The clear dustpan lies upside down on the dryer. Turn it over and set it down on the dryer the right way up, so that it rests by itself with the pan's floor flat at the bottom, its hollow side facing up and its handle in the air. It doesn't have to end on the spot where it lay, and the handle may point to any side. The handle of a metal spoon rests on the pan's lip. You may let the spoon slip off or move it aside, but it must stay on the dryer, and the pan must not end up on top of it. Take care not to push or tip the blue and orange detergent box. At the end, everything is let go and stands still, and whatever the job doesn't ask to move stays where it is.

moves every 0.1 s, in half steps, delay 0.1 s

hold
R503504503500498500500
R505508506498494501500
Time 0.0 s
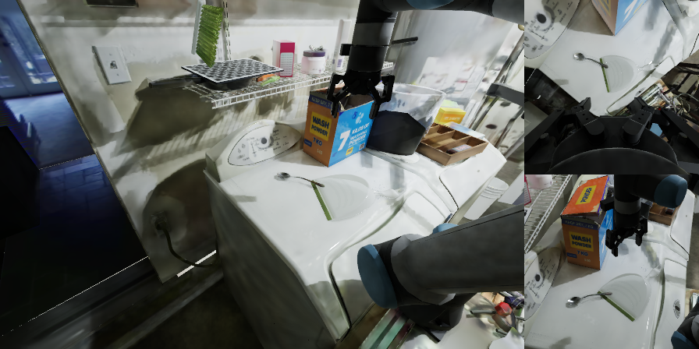C535 R559551384501600497599498489085

R511514509497490503500
R514520514495486504500
R519528516495480504500
R522534520494476505500
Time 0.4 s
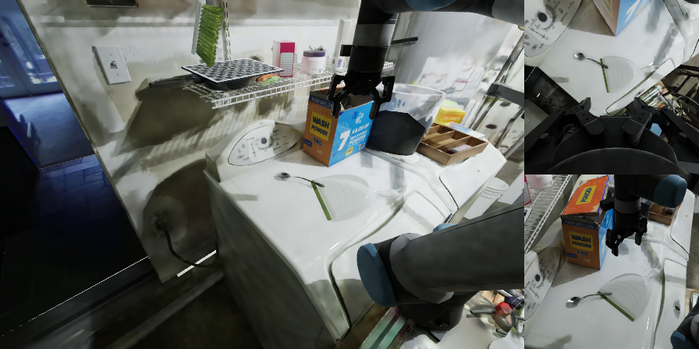C535 R560552386500600496600499493085

R528542524492472506500
R532546525491468508500
R537552529491466508500
R543556529491462511500
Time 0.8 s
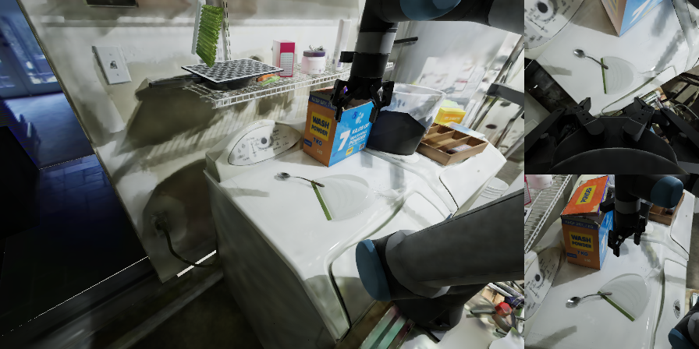C535 R564557389498600493600502507085

R546560529492460512500
R550564531492456515500
R554568530493454516500
R557570530493452519500
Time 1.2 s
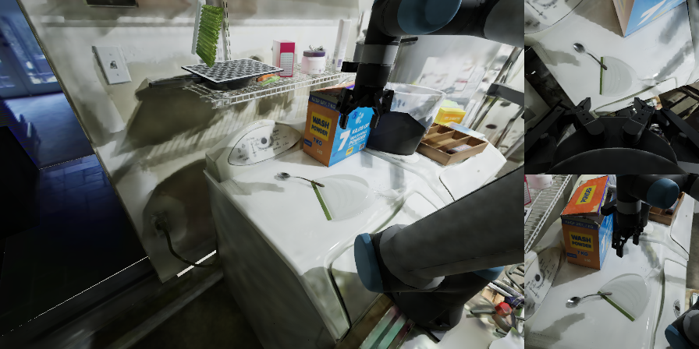C535 R569563393495599490597507522085

R560574528494450521500
R563576525495448522500
R565576524498446523500
R566578520499446524500
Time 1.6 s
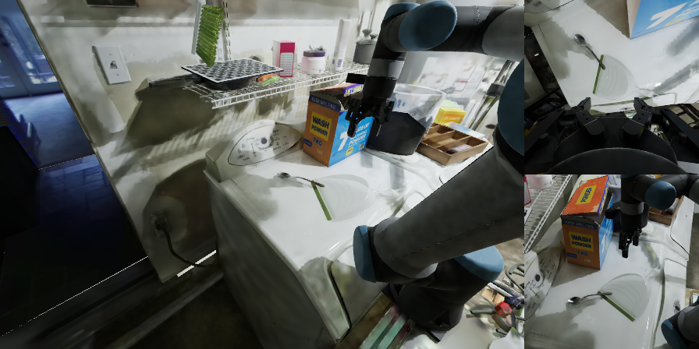C535 R576571396489598486589516542085

R568578519501444526500
R570580514503444529500
R570580512506444529500
R569578507507444530500
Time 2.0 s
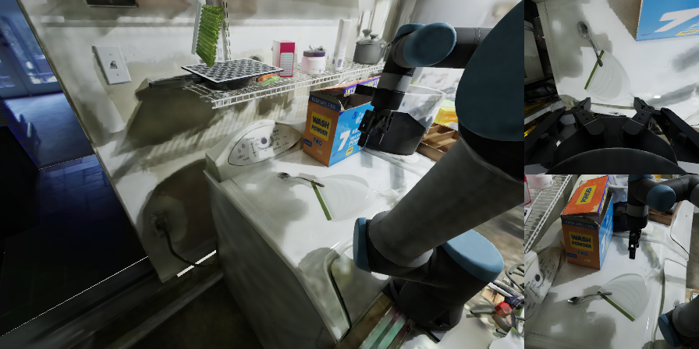C535 R585580399482597484575524562085

R569578504510446531500
R568576500513446531500
R567576499516448531500
R564574496517448530500
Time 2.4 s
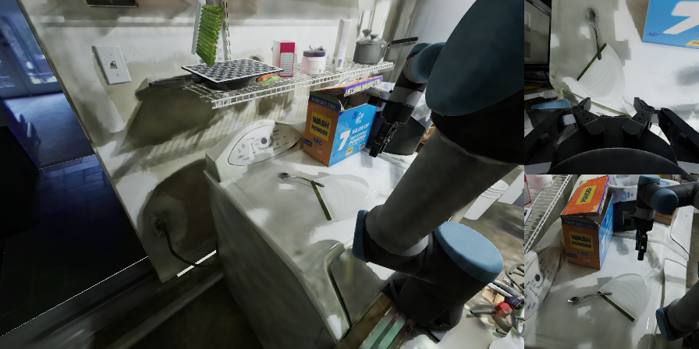C535 R594590400473595483553529580085

R562572493519450529500
R558570491522452529500
R555566488523454528500
R552564487525456526500
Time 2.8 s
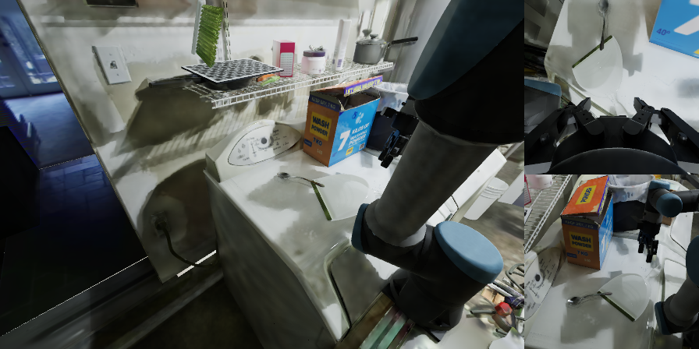C535 R601597399466593485534527590085

R548560486525458526500
R545558485525460523500
R541554484524462522500
R537550485525466521500
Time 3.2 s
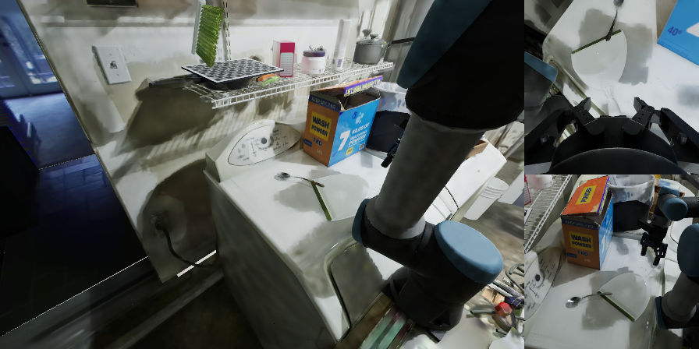C535 R607604398459591488515519597085

R534546484524468519500
R530542486524472516500
R527538485523474515500
R522534486520478512500
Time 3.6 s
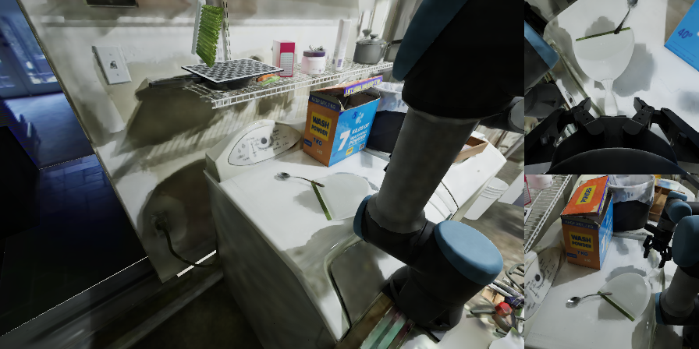C535 R611609396454589492501510600085

R518530487517480511500
R514526488513484510500
R509522489511488507500
R506516492508492506500
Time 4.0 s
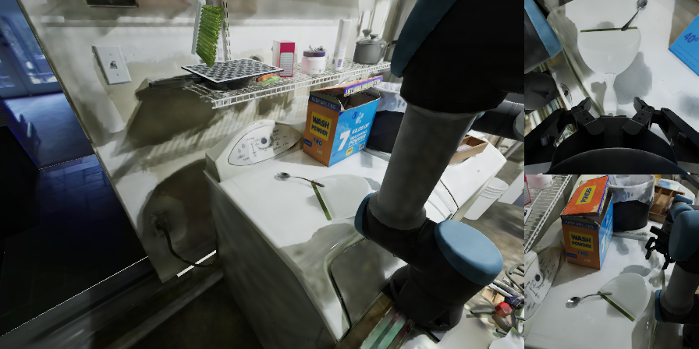C535 R614612395451587495492502600085

R503512495505496503500
R500508497
R497506497
R497504497
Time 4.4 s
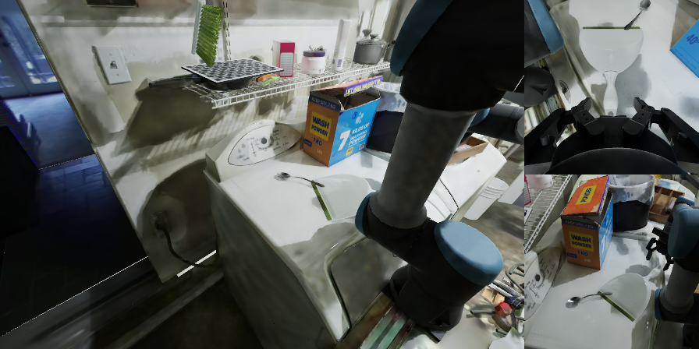C535 R614613395451587496491500600085

R497504497
R497504497
hold
hold
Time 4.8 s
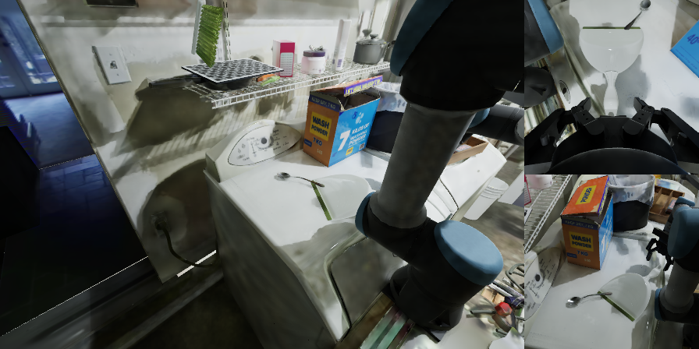C535 R614613394450587496491500600085

hold
hold
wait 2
R496508498500500500480
R492518496500500500480
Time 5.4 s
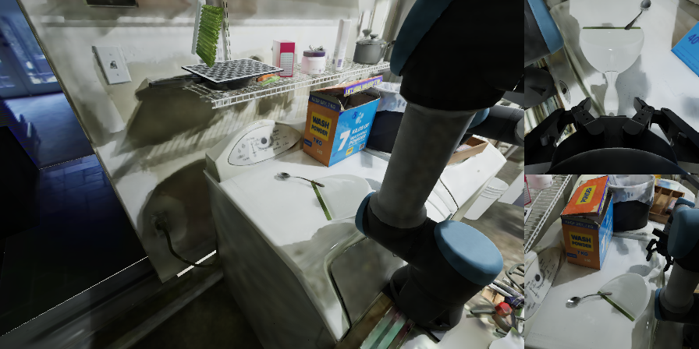C535 R614614394450587496491500600085

R488528495500500500480
R486534496
R486532496500498500494
R489530496
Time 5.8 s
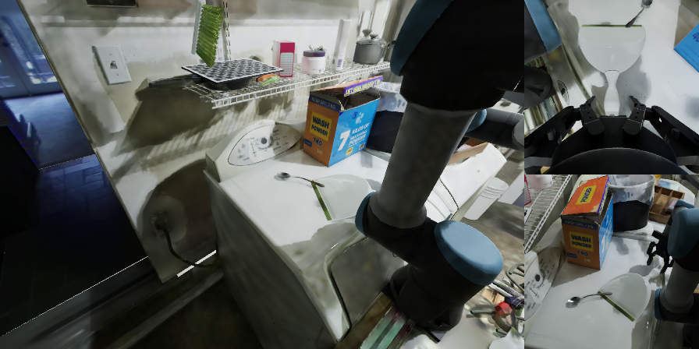C535 R613617394450587496491500600065

R493522498
R494516500
R496512498498500501460
R497508500498500501460
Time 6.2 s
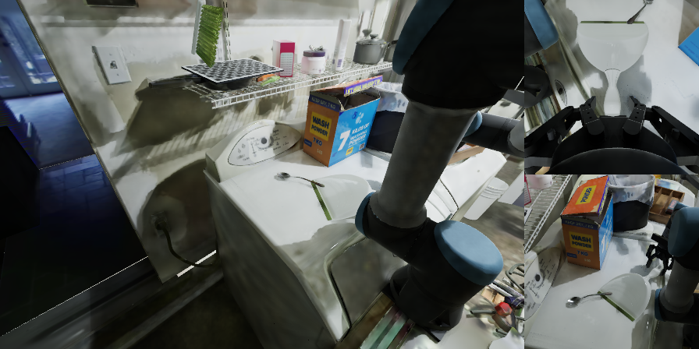C535 R612619394451587496491500600065

R497504500498500501460
R497502500
R497502500498500501460
R497502500500500500463
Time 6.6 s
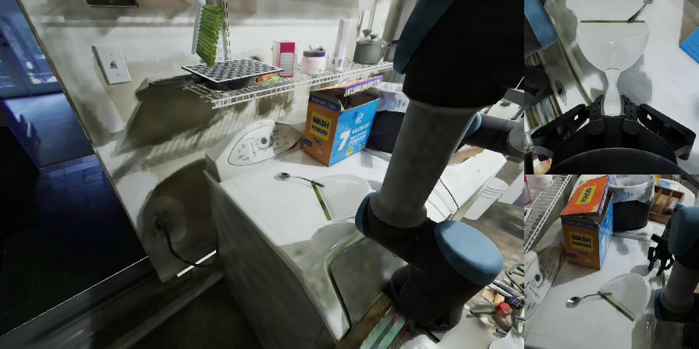C535 R612619394450587496491500600031

R497502500500500500469
R497502500500500500469
R499500498500500500469
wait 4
R507472499500500487490
R516444500502500475490
R523408502504500458490
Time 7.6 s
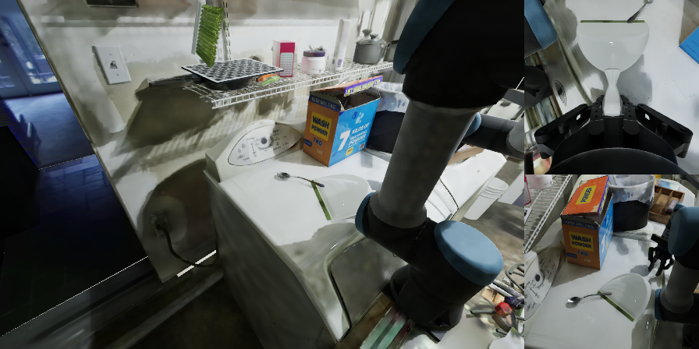C535 R613617393454589496491500600031

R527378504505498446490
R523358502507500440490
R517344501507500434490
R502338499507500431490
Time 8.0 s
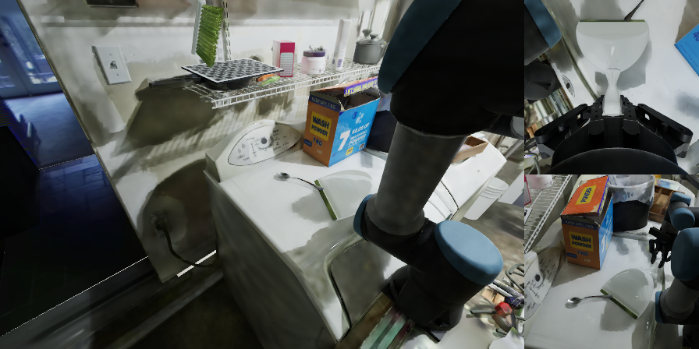C535 R615604394473596497491501600031

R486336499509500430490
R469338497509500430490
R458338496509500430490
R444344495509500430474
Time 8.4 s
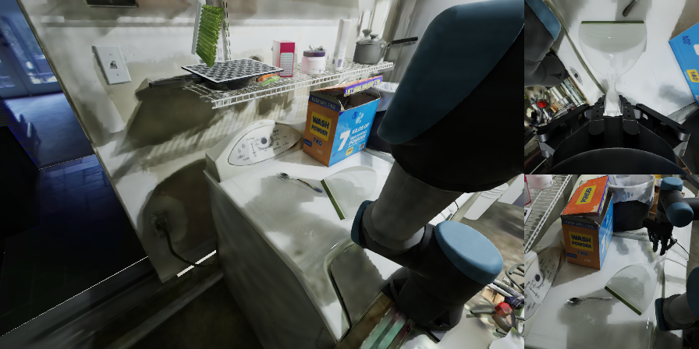C535 R613586394501600499490501600019

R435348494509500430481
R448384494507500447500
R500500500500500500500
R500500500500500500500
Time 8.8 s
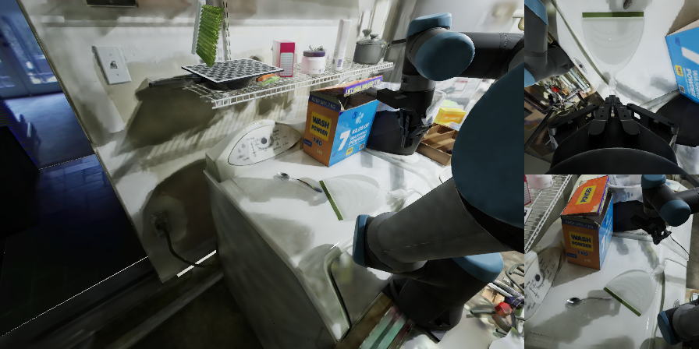C535 R607571393525597501491502600001

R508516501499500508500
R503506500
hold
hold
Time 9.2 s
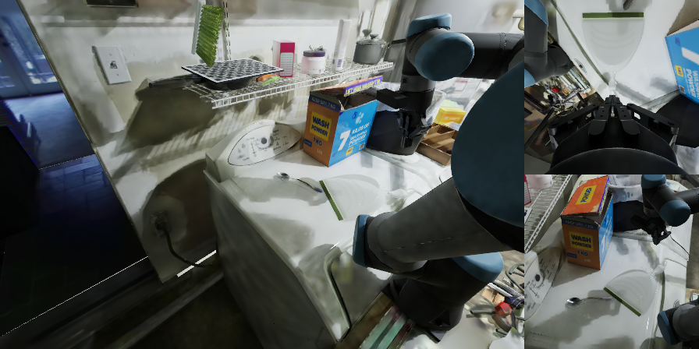C535 R608573393522597500491502600001

hold
R507508499500500503540
R514518501499500508540
R520528502499500511540
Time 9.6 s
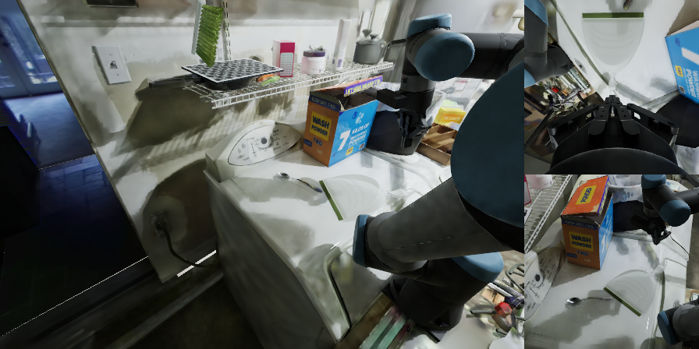C535 R608574393522598500491502600001

R523536502499500514540
R523540502499500517540
R523542502500500518540
R523542502500500518540
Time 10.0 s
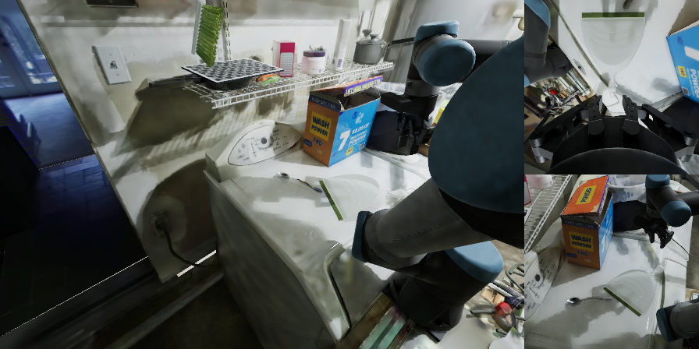C535 R610578393516599500491502600041

R524544503499500517540
R524544503499500517532
R524544503499500517517
R523544502499500517505
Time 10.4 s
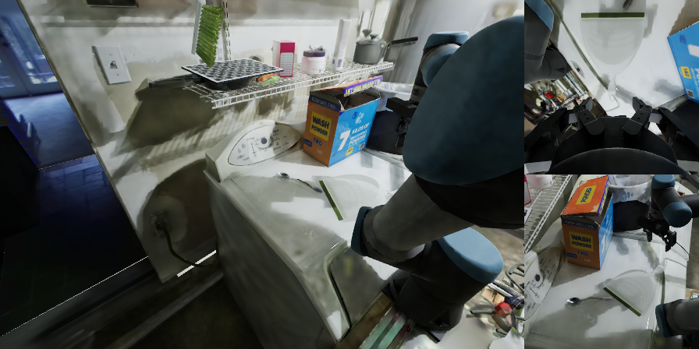C535 R613584394507600500490501600083

R523546502499500517500
R523542502499500514500
R520544502499500514500
R520544502499500514500
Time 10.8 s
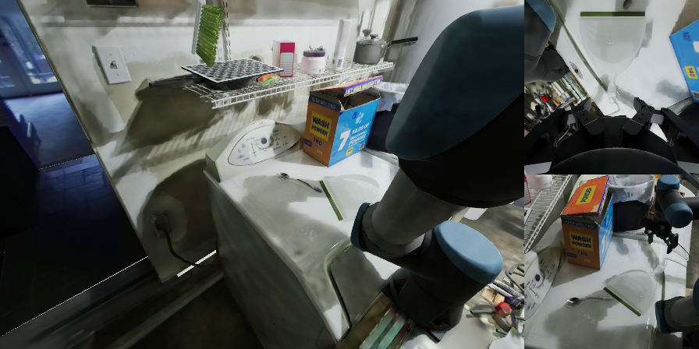C535 R616588394502600499490501600085

R520546502499500514500
R520546502499500514500
R520546502497500515500
R518548503499500517500
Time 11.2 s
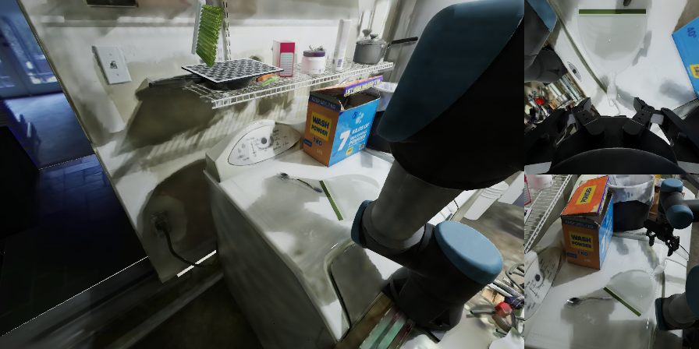C535 R618593394496600499490501600085

R518548503499500517500
R517542501499500514500
R514542501499500514500
R513540500499500514500
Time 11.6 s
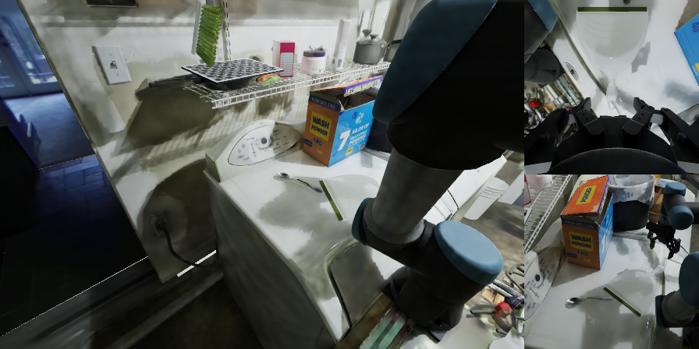C535 R620599394490599498490501600085

R511540501499500514500
R510538499499500514500
R508536501499500514500
R508534501499500514500
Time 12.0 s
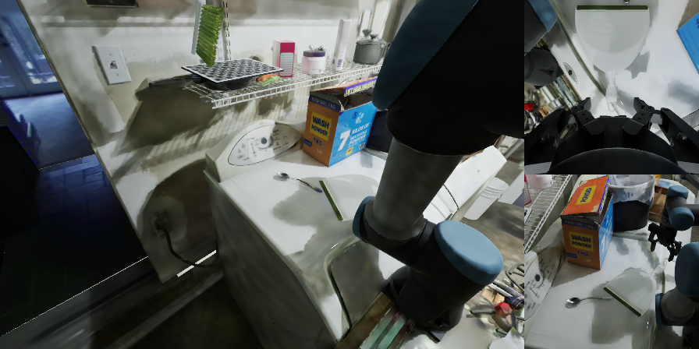C535 R621603394484599498490500600085

R508530501499500514500
R506528500499500511500
R506524500499500508500
R504522499499500508500
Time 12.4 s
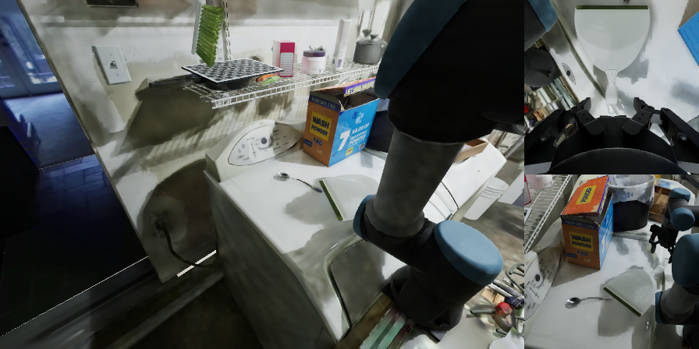C535 R622607395479598498490500600085

R503520500499500508500
R503518500498500510500
R503518500499500511500
R503516500498500510500
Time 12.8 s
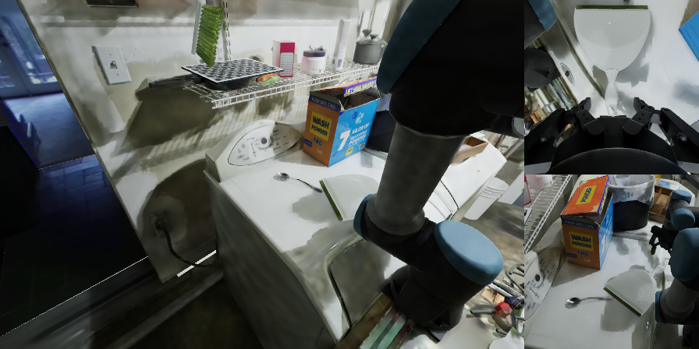C535 R622609395476597497490500599085

R502514499499500508500
R502514499499500508500
R500512500501500507500
R500512500500500506500
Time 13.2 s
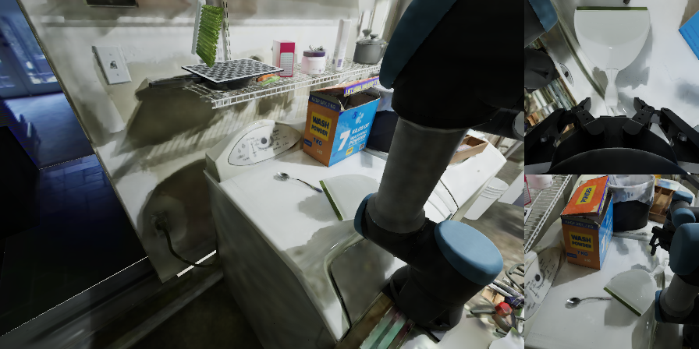C535 R622610395472596497490500599085

R500510500500500506500
R502510499500500506500
R502510499500500506500
R502510499500500506500
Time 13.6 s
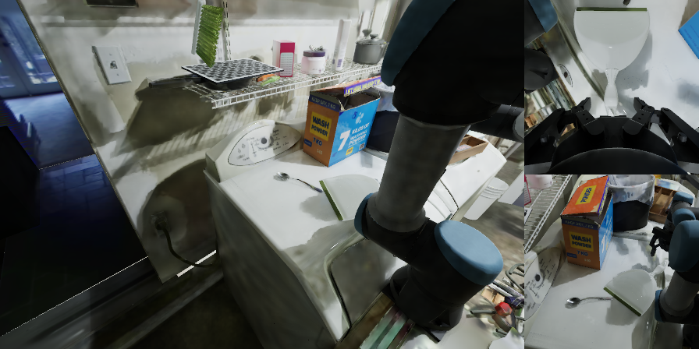C535 R622611395470595497490500599085

R502510499498500507500
R499510498498500507500
R499510498498500507500
R500510500
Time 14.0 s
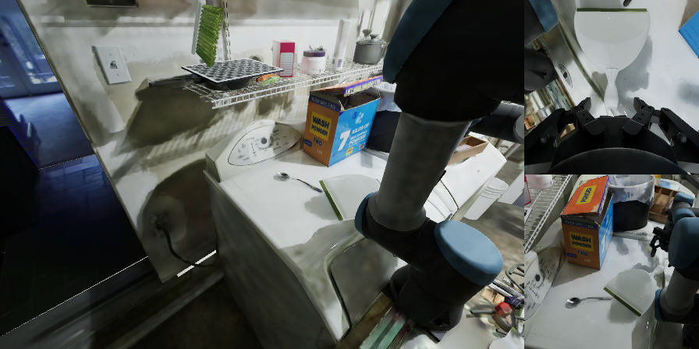C535 R622613395468595497490500599085

R500508500
R502506499
R502504499
hold
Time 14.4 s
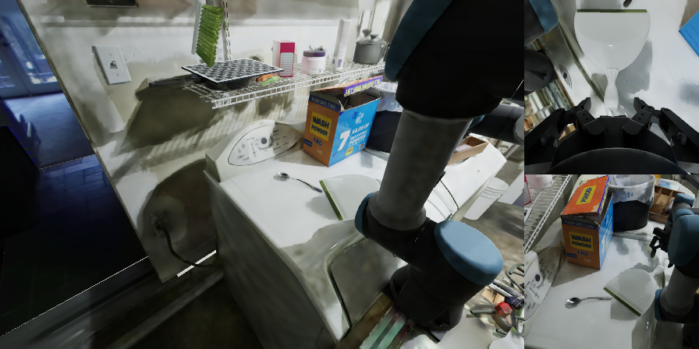C535 R622613395467594497490500599085

hold
hold
R499506498500500503480
R497510500500500503480
R496514498501500502480
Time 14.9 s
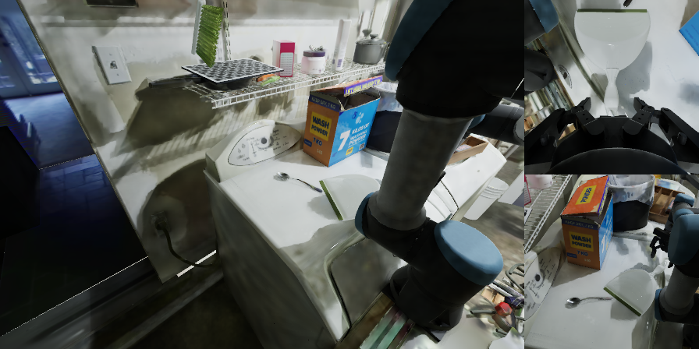C535 R622614395466594497490500599078

R496516498
R496516498500500500494
R496514498
R496514498
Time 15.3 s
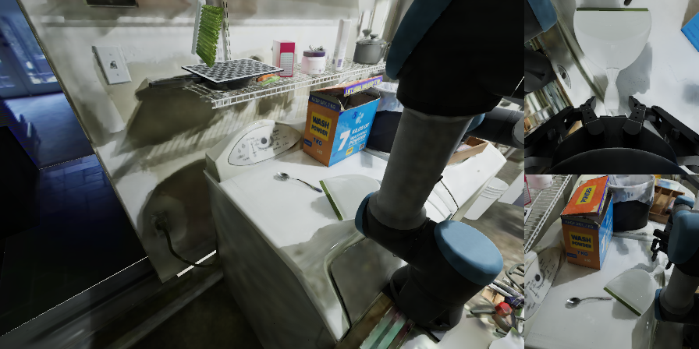C535 R622616394466594497490500599065

R496512498
R496512498
R497510500
R497510500
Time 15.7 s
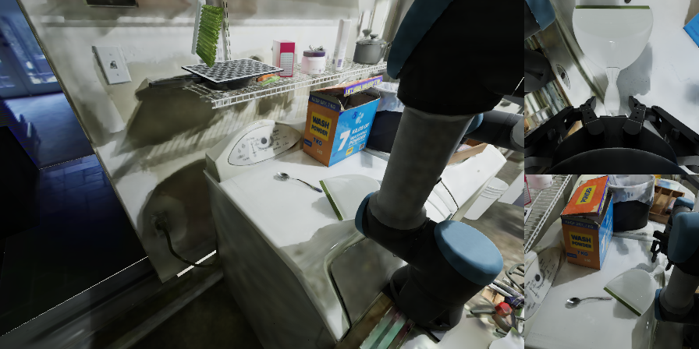C535 R622617394466594497490500600065

R497508500
R497508500
R497506500
R496506501
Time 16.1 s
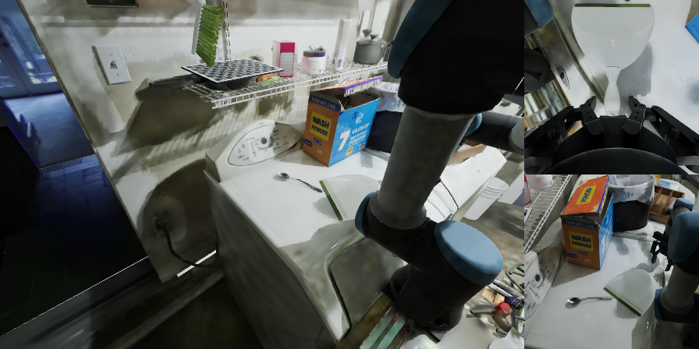C535 R622618394466594497490500600065

R496506501
R496506501
R497508500
R497508500
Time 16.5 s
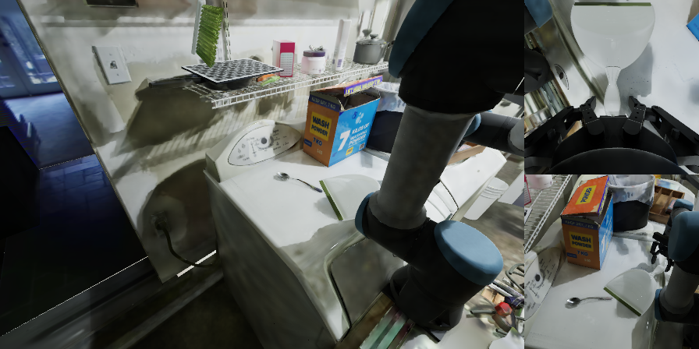C535 R621619394466594497490500600065

R497508500
R497506500
R497504500500500500460
R497502500500500500460
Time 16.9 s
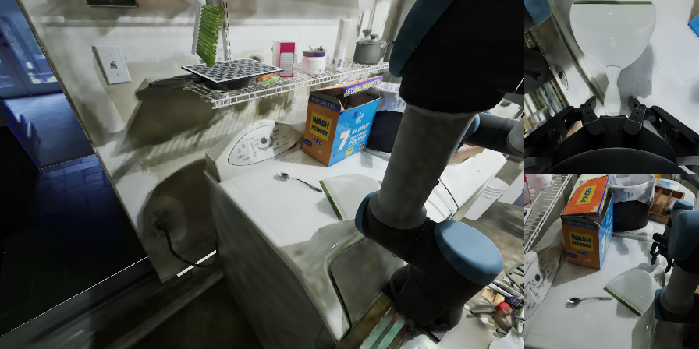C535 R621620394466594497490500600065

R497502500500500500460
hold
R498500501500500500460
R498500501500500500464
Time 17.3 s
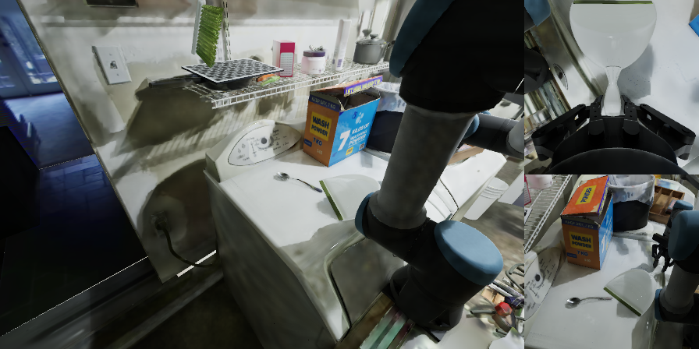C535 R621620394466594497490500600031

R500500500500500500469
R500500500500500500469
R500500500500500500469
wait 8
R503470500501500486490
R506442500502500475490
R506406500504500458490
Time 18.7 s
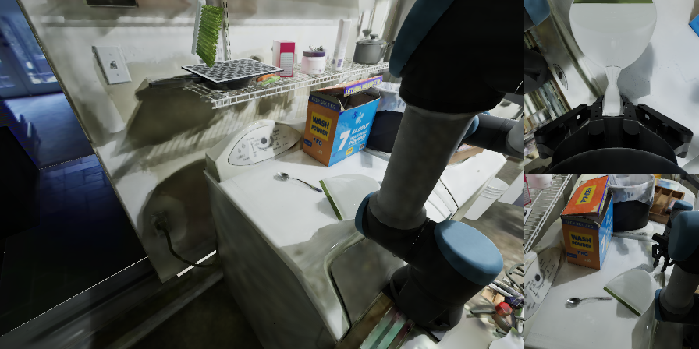C535 R621619394468595497490500600031

R504376502505500446490
R497356500508500438490
R490344501507500434490
R476338497510500431490
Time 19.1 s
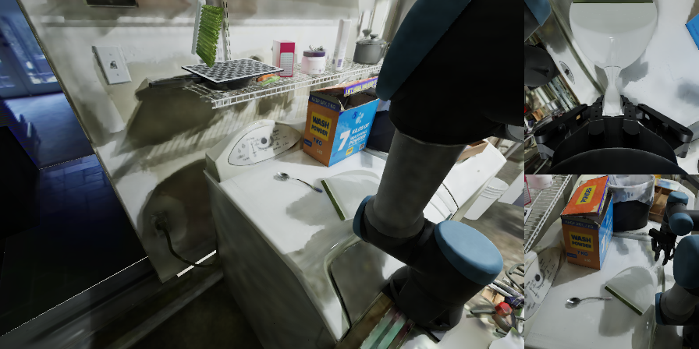C535 R621605394490599498490501599031

R463334497509500430490
R449334496509500430490
R438336495509500430490
R427340494510500428490
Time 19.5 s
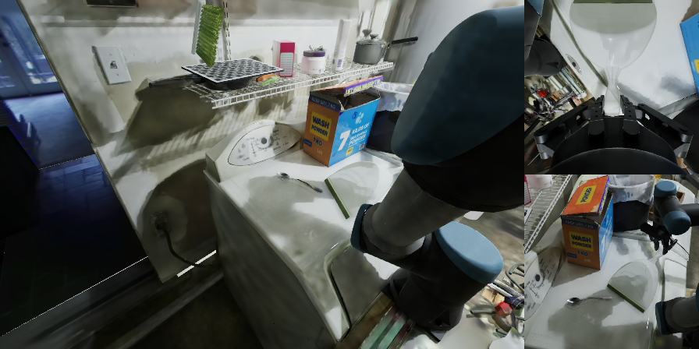C535 R616586394519598500490502599031

R418346493512500430490
R435382494510500447490
R455418496509500464490
R475450498506500479490
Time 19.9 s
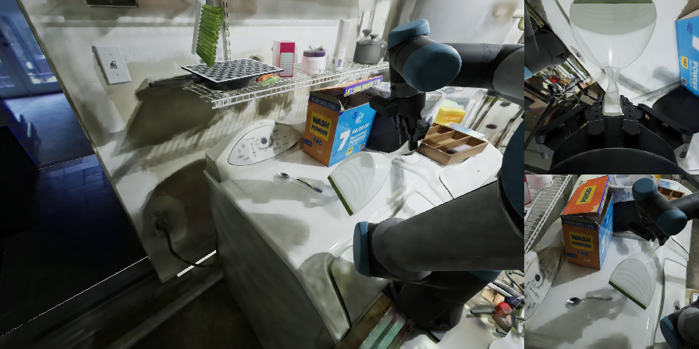C535 R607570393543590503490501600031

R487472500504500489490
R496484501
R498490501
R500494500
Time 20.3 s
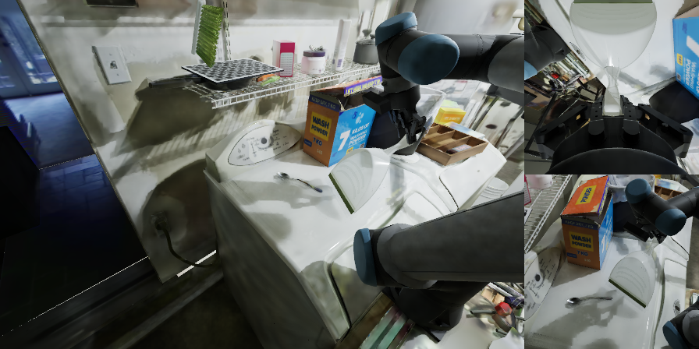C535 R606567392548588505490500600031

hold
hold
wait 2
R489480512503498485490
R475460523504496468490
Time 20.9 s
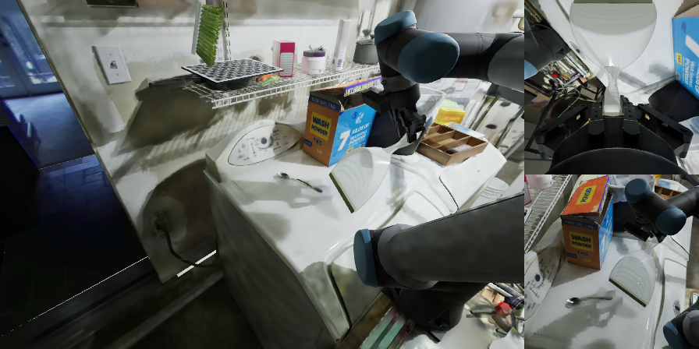C535 R606566393549587505490500600031

R463446534505494454490
R455438540506492442490
R455444540508492441490
R458450538508492444490
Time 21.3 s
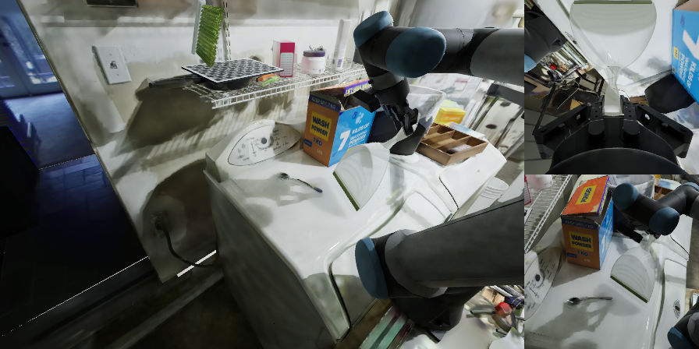C535 R602560396564576507488500599031

R460460534507492447490
R462468532509492448490
R462476532509492445490
R462482532510492444490
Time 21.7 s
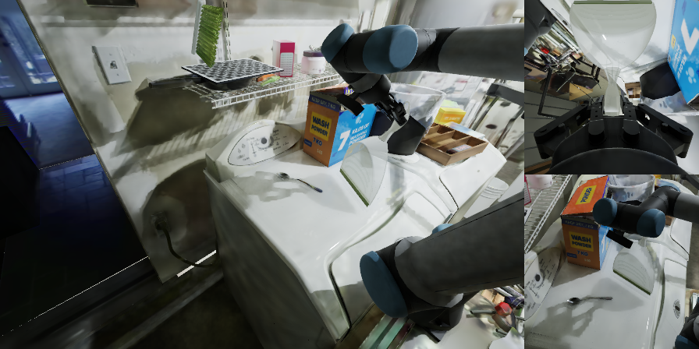C535 R597555401581557512485500599031

R462490532511492441490
R462498532511492441490
R463508531511492441490
R465516530512492443490
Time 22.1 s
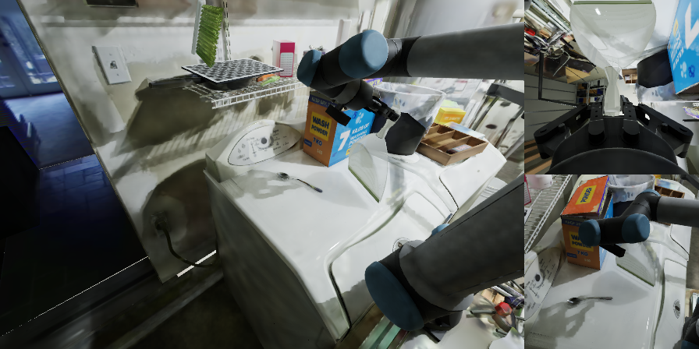C535 R593554404591538515483500599031

R466522528510492447490
R468526527510492450490
R471530524508492454490
R472534523509494458490
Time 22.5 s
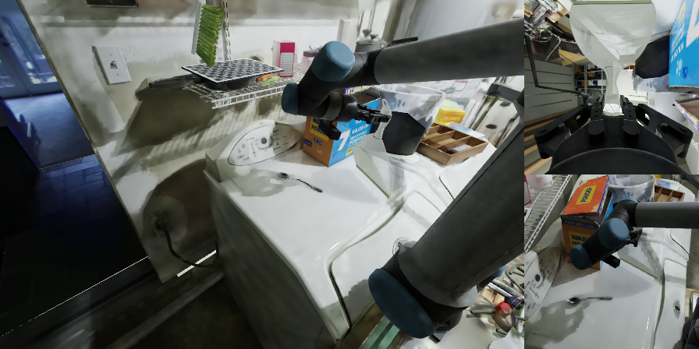C535 R589557407597514519481500598031

R474536522509494461490
R476538521509494464490
R476538521507494465490
R476538521507494468490
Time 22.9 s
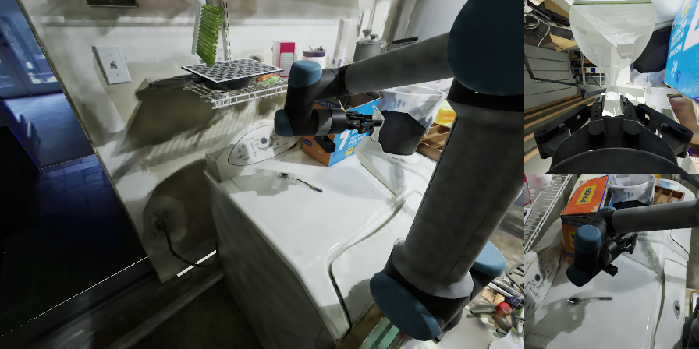C535 R587562409598498521479500598031

R471534512505494478490
R465528506502496487490
R461524497500496497490
R457522492500496503490
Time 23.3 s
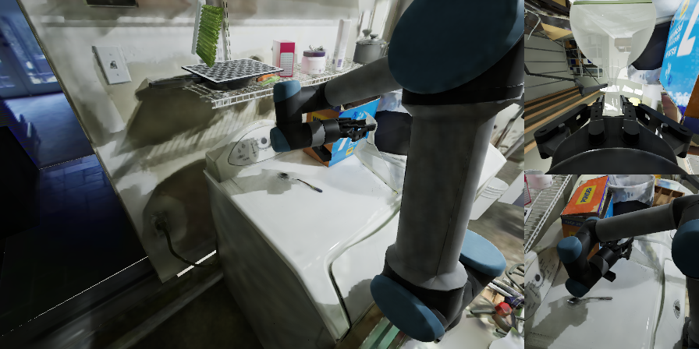C535 R584565410597491523477500597031

R456522488498496507490
R456522485496496508490
R456522485498496510490
R459520482498494510490
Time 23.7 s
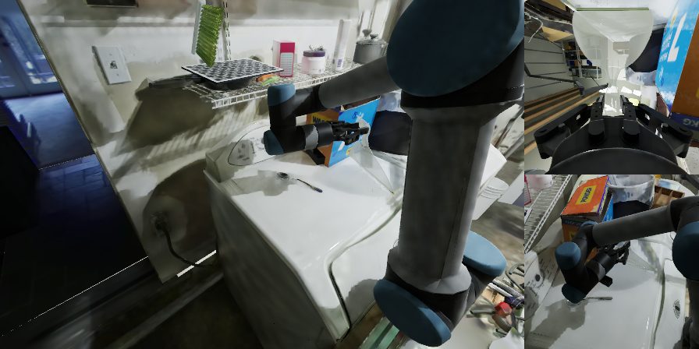C535 R578568409597494524476500597031

R459520479498494510490
R461522478498492510490
R461522475498492510490
R464522476498492510490
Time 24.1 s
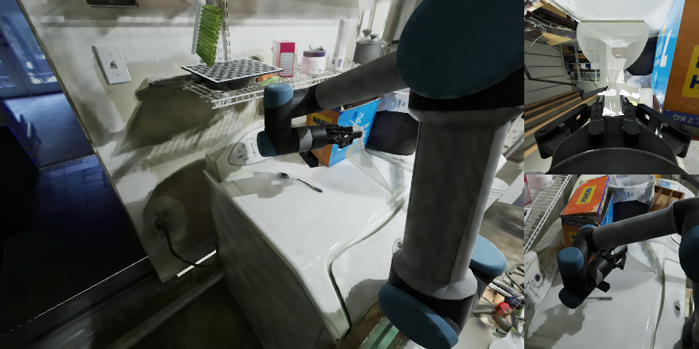C535 R573570407596498527473500596031

R464522473498492510490
R464524473496490511490
R466524472496490511490
R467524470496490511490
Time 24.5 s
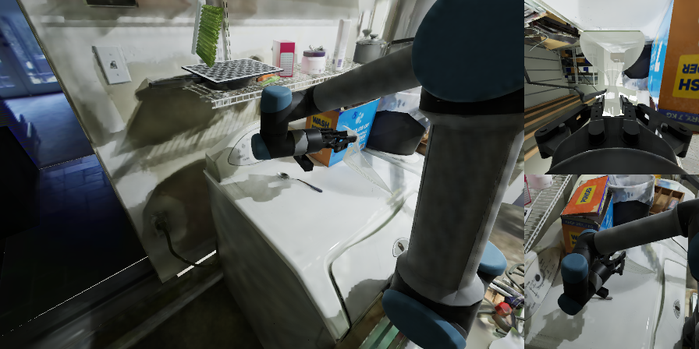C535 R569573405595502530470500595030

R470526470496490508490
R471526469496490508490
R471528469496488508490
R473528468496488508490
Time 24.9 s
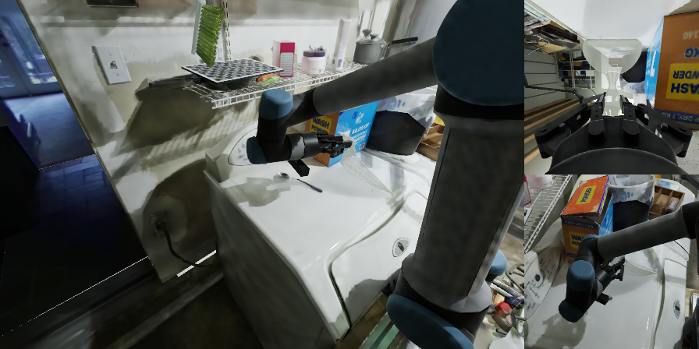C535 R565576401594507534466500594030

R473528468495488510490
R474530467495490510490
R476530465495490510490
R477532467496490508490
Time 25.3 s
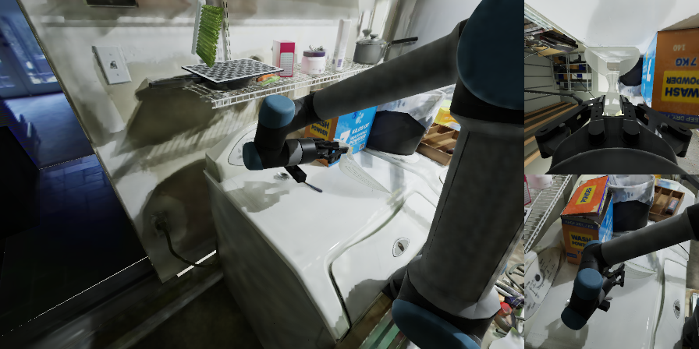C535 R562579398592511538461500592030

R480532467496490508490
R480534467496490508490
R482534466496490508490
R483534467496490508490
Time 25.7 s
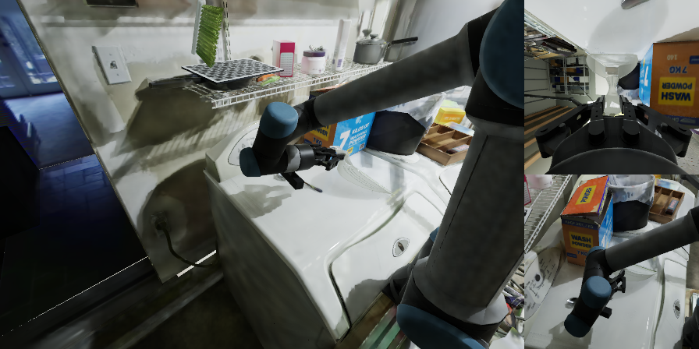C535 R559583394590514542458500591029

R483536467498490507490
R484536469498490507490
R484538469498490507490
R486538470497490505490
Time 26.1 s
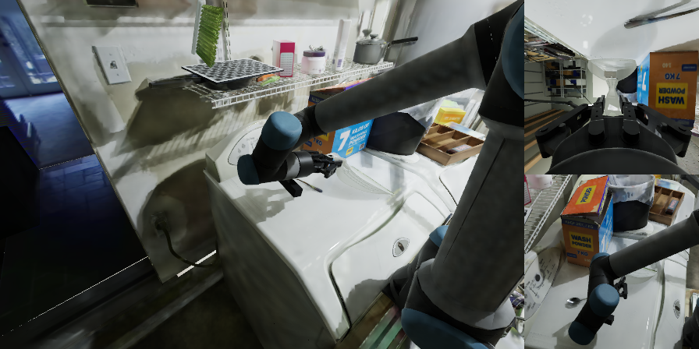C535 R557588391587518545454500589029

R491528476498494504490
R492528478498494504490
R492526481498496504490
R492528481
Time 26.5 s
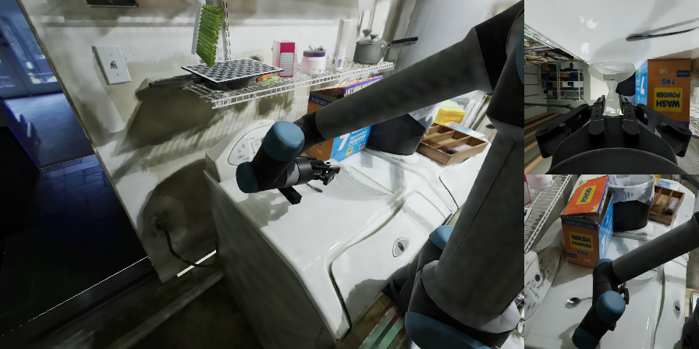C535 R555591388586520548451500587029

R493528482497496503490
R493526482
R494526484
R494522487498496501490
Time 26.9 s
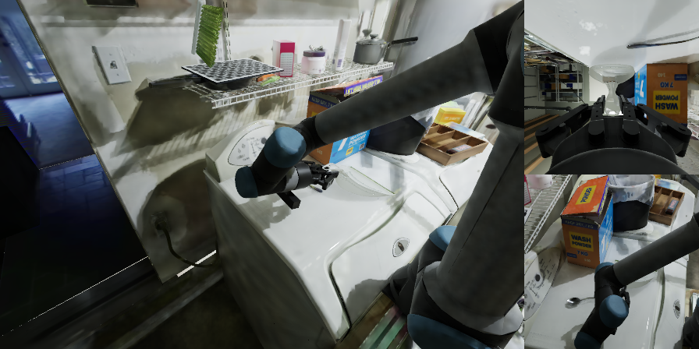C535 R554594387585521549450500587029

R495522488
R495522488
R497520490
R497520490
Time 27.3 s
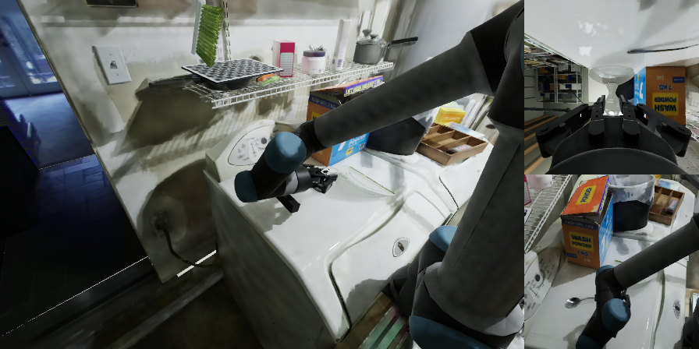C535 R554596386584522550449499586028

R496518493
R496518493
R498516494
R498516494
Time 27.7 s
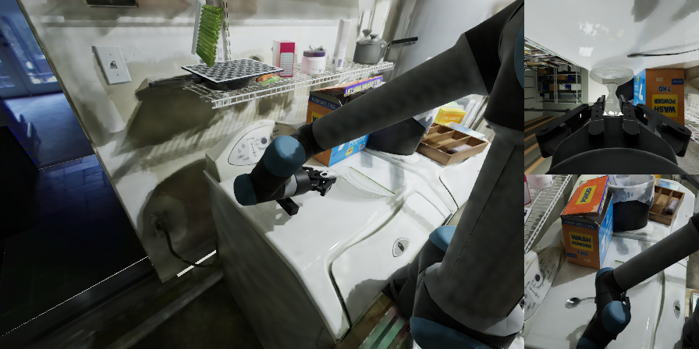C535 R553598385584522550449499586028

R499514493
R499514493
R499512493
R499512493
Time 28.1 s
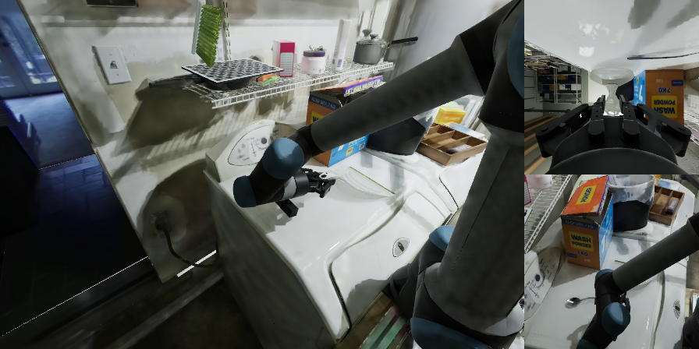C535 R553599385584522550449499586028

R500512494
R499512496
R499512496498498501490
R498512494
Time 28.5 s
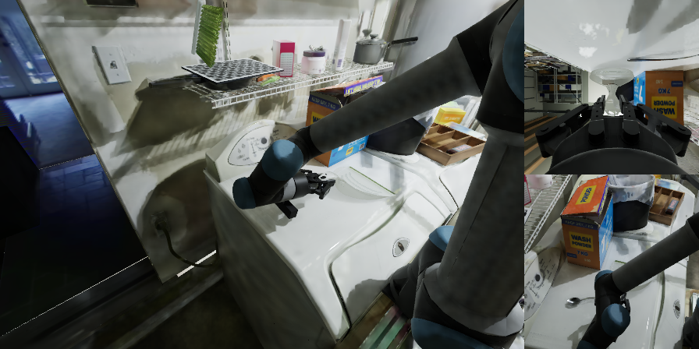C535 R552600384584522550449499586028

R499512493
R499512493
R500510494
R500508494
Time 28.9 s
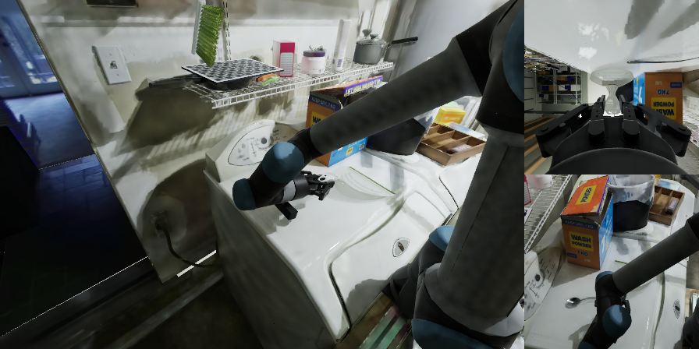C535 R552601384583523550448499586028

R502506496
R502506496
R502504496
R500504497
hold
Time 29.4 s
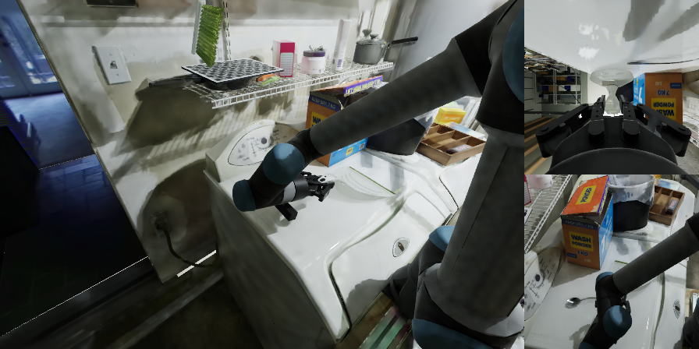C535 R552601384583523550448499586028

hold
hold
R500500500500500500532
R500500500500500500532
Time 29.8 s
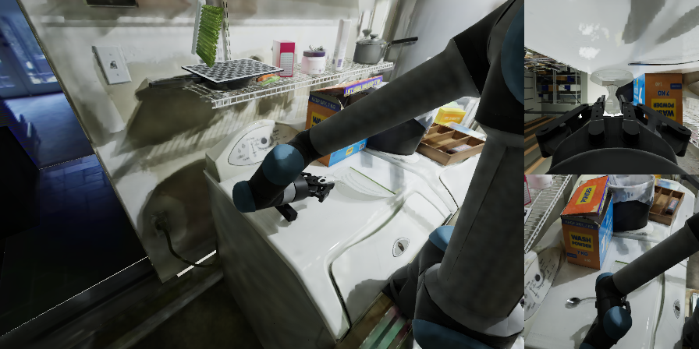C535 R552601383583523550448500586028

R501500502500500500532
R501500502500500500532
R501500502500500500524
R500500500500500500509
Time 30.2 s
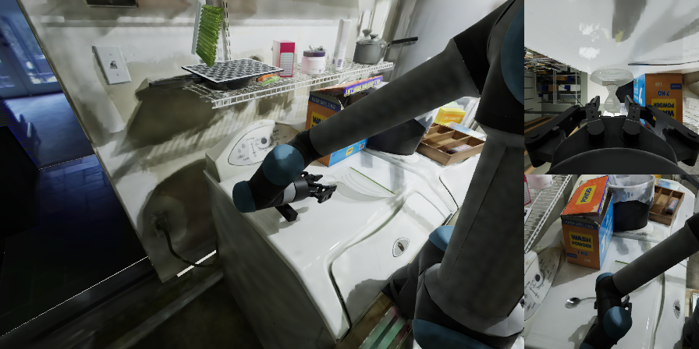C535 R552602383583523550448500586060

R500498500
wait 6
R485474492497500505500
R470448483493500514500
R457422476490500519500
R449406470487500522500
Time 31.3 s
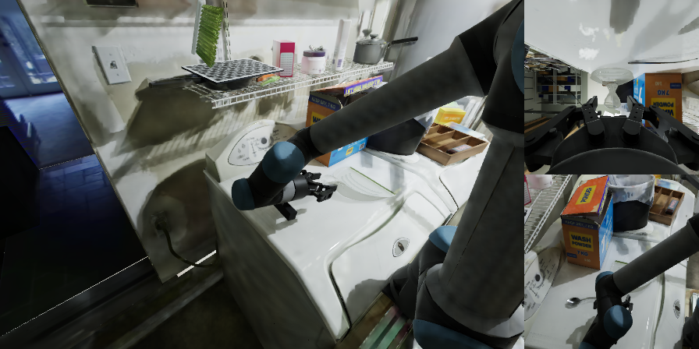C535 R550598382583526550448500586060

R443398467485500526500
R441394464485500526500
R454418471488500520500
R469442479492500515500
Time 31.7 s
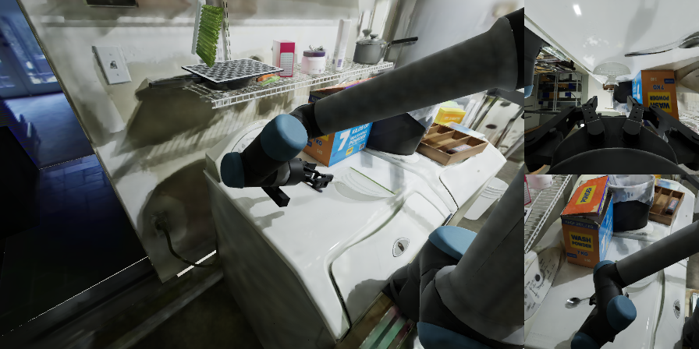C535 R544586379580537548449500586060

R481466487494500508500
R491482492
R493492495
R497496497
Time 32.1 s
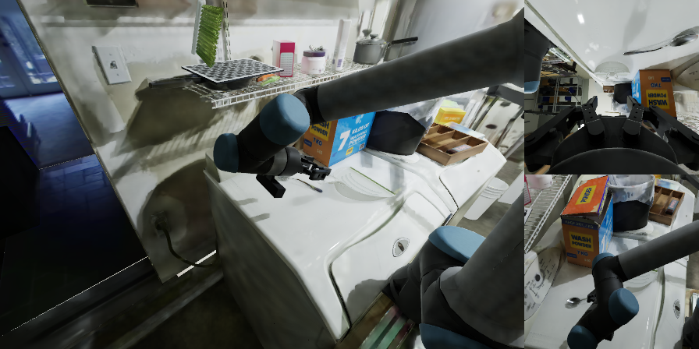C535 R542582377579540547449500586060

hold
hold
hold
hold
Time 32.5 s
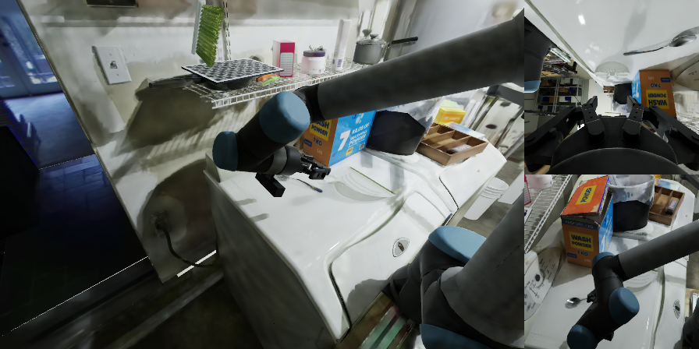C535 R541582377578541547449501586060

hold
hold
hold
hold
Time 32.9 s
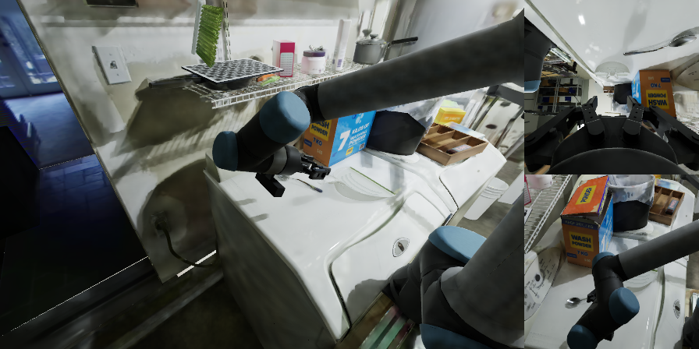C535 R541582377578541547449501586060

hold
hold
hold
hold
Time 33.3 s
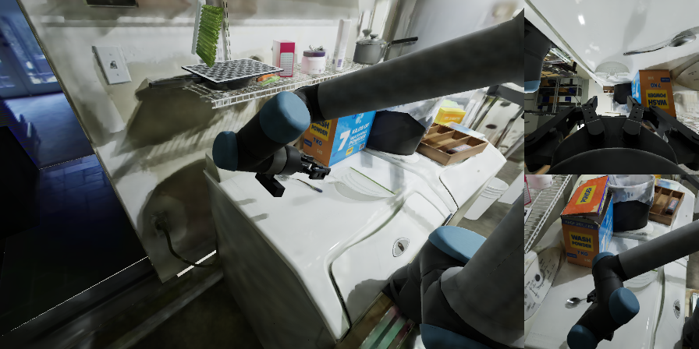C535 R541582377578541547449500586060

hold
hold
hold
hold
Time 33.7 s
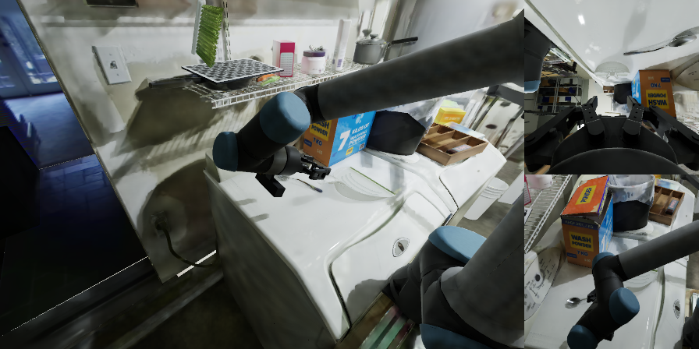C535 R541582377578541547449500586060

done
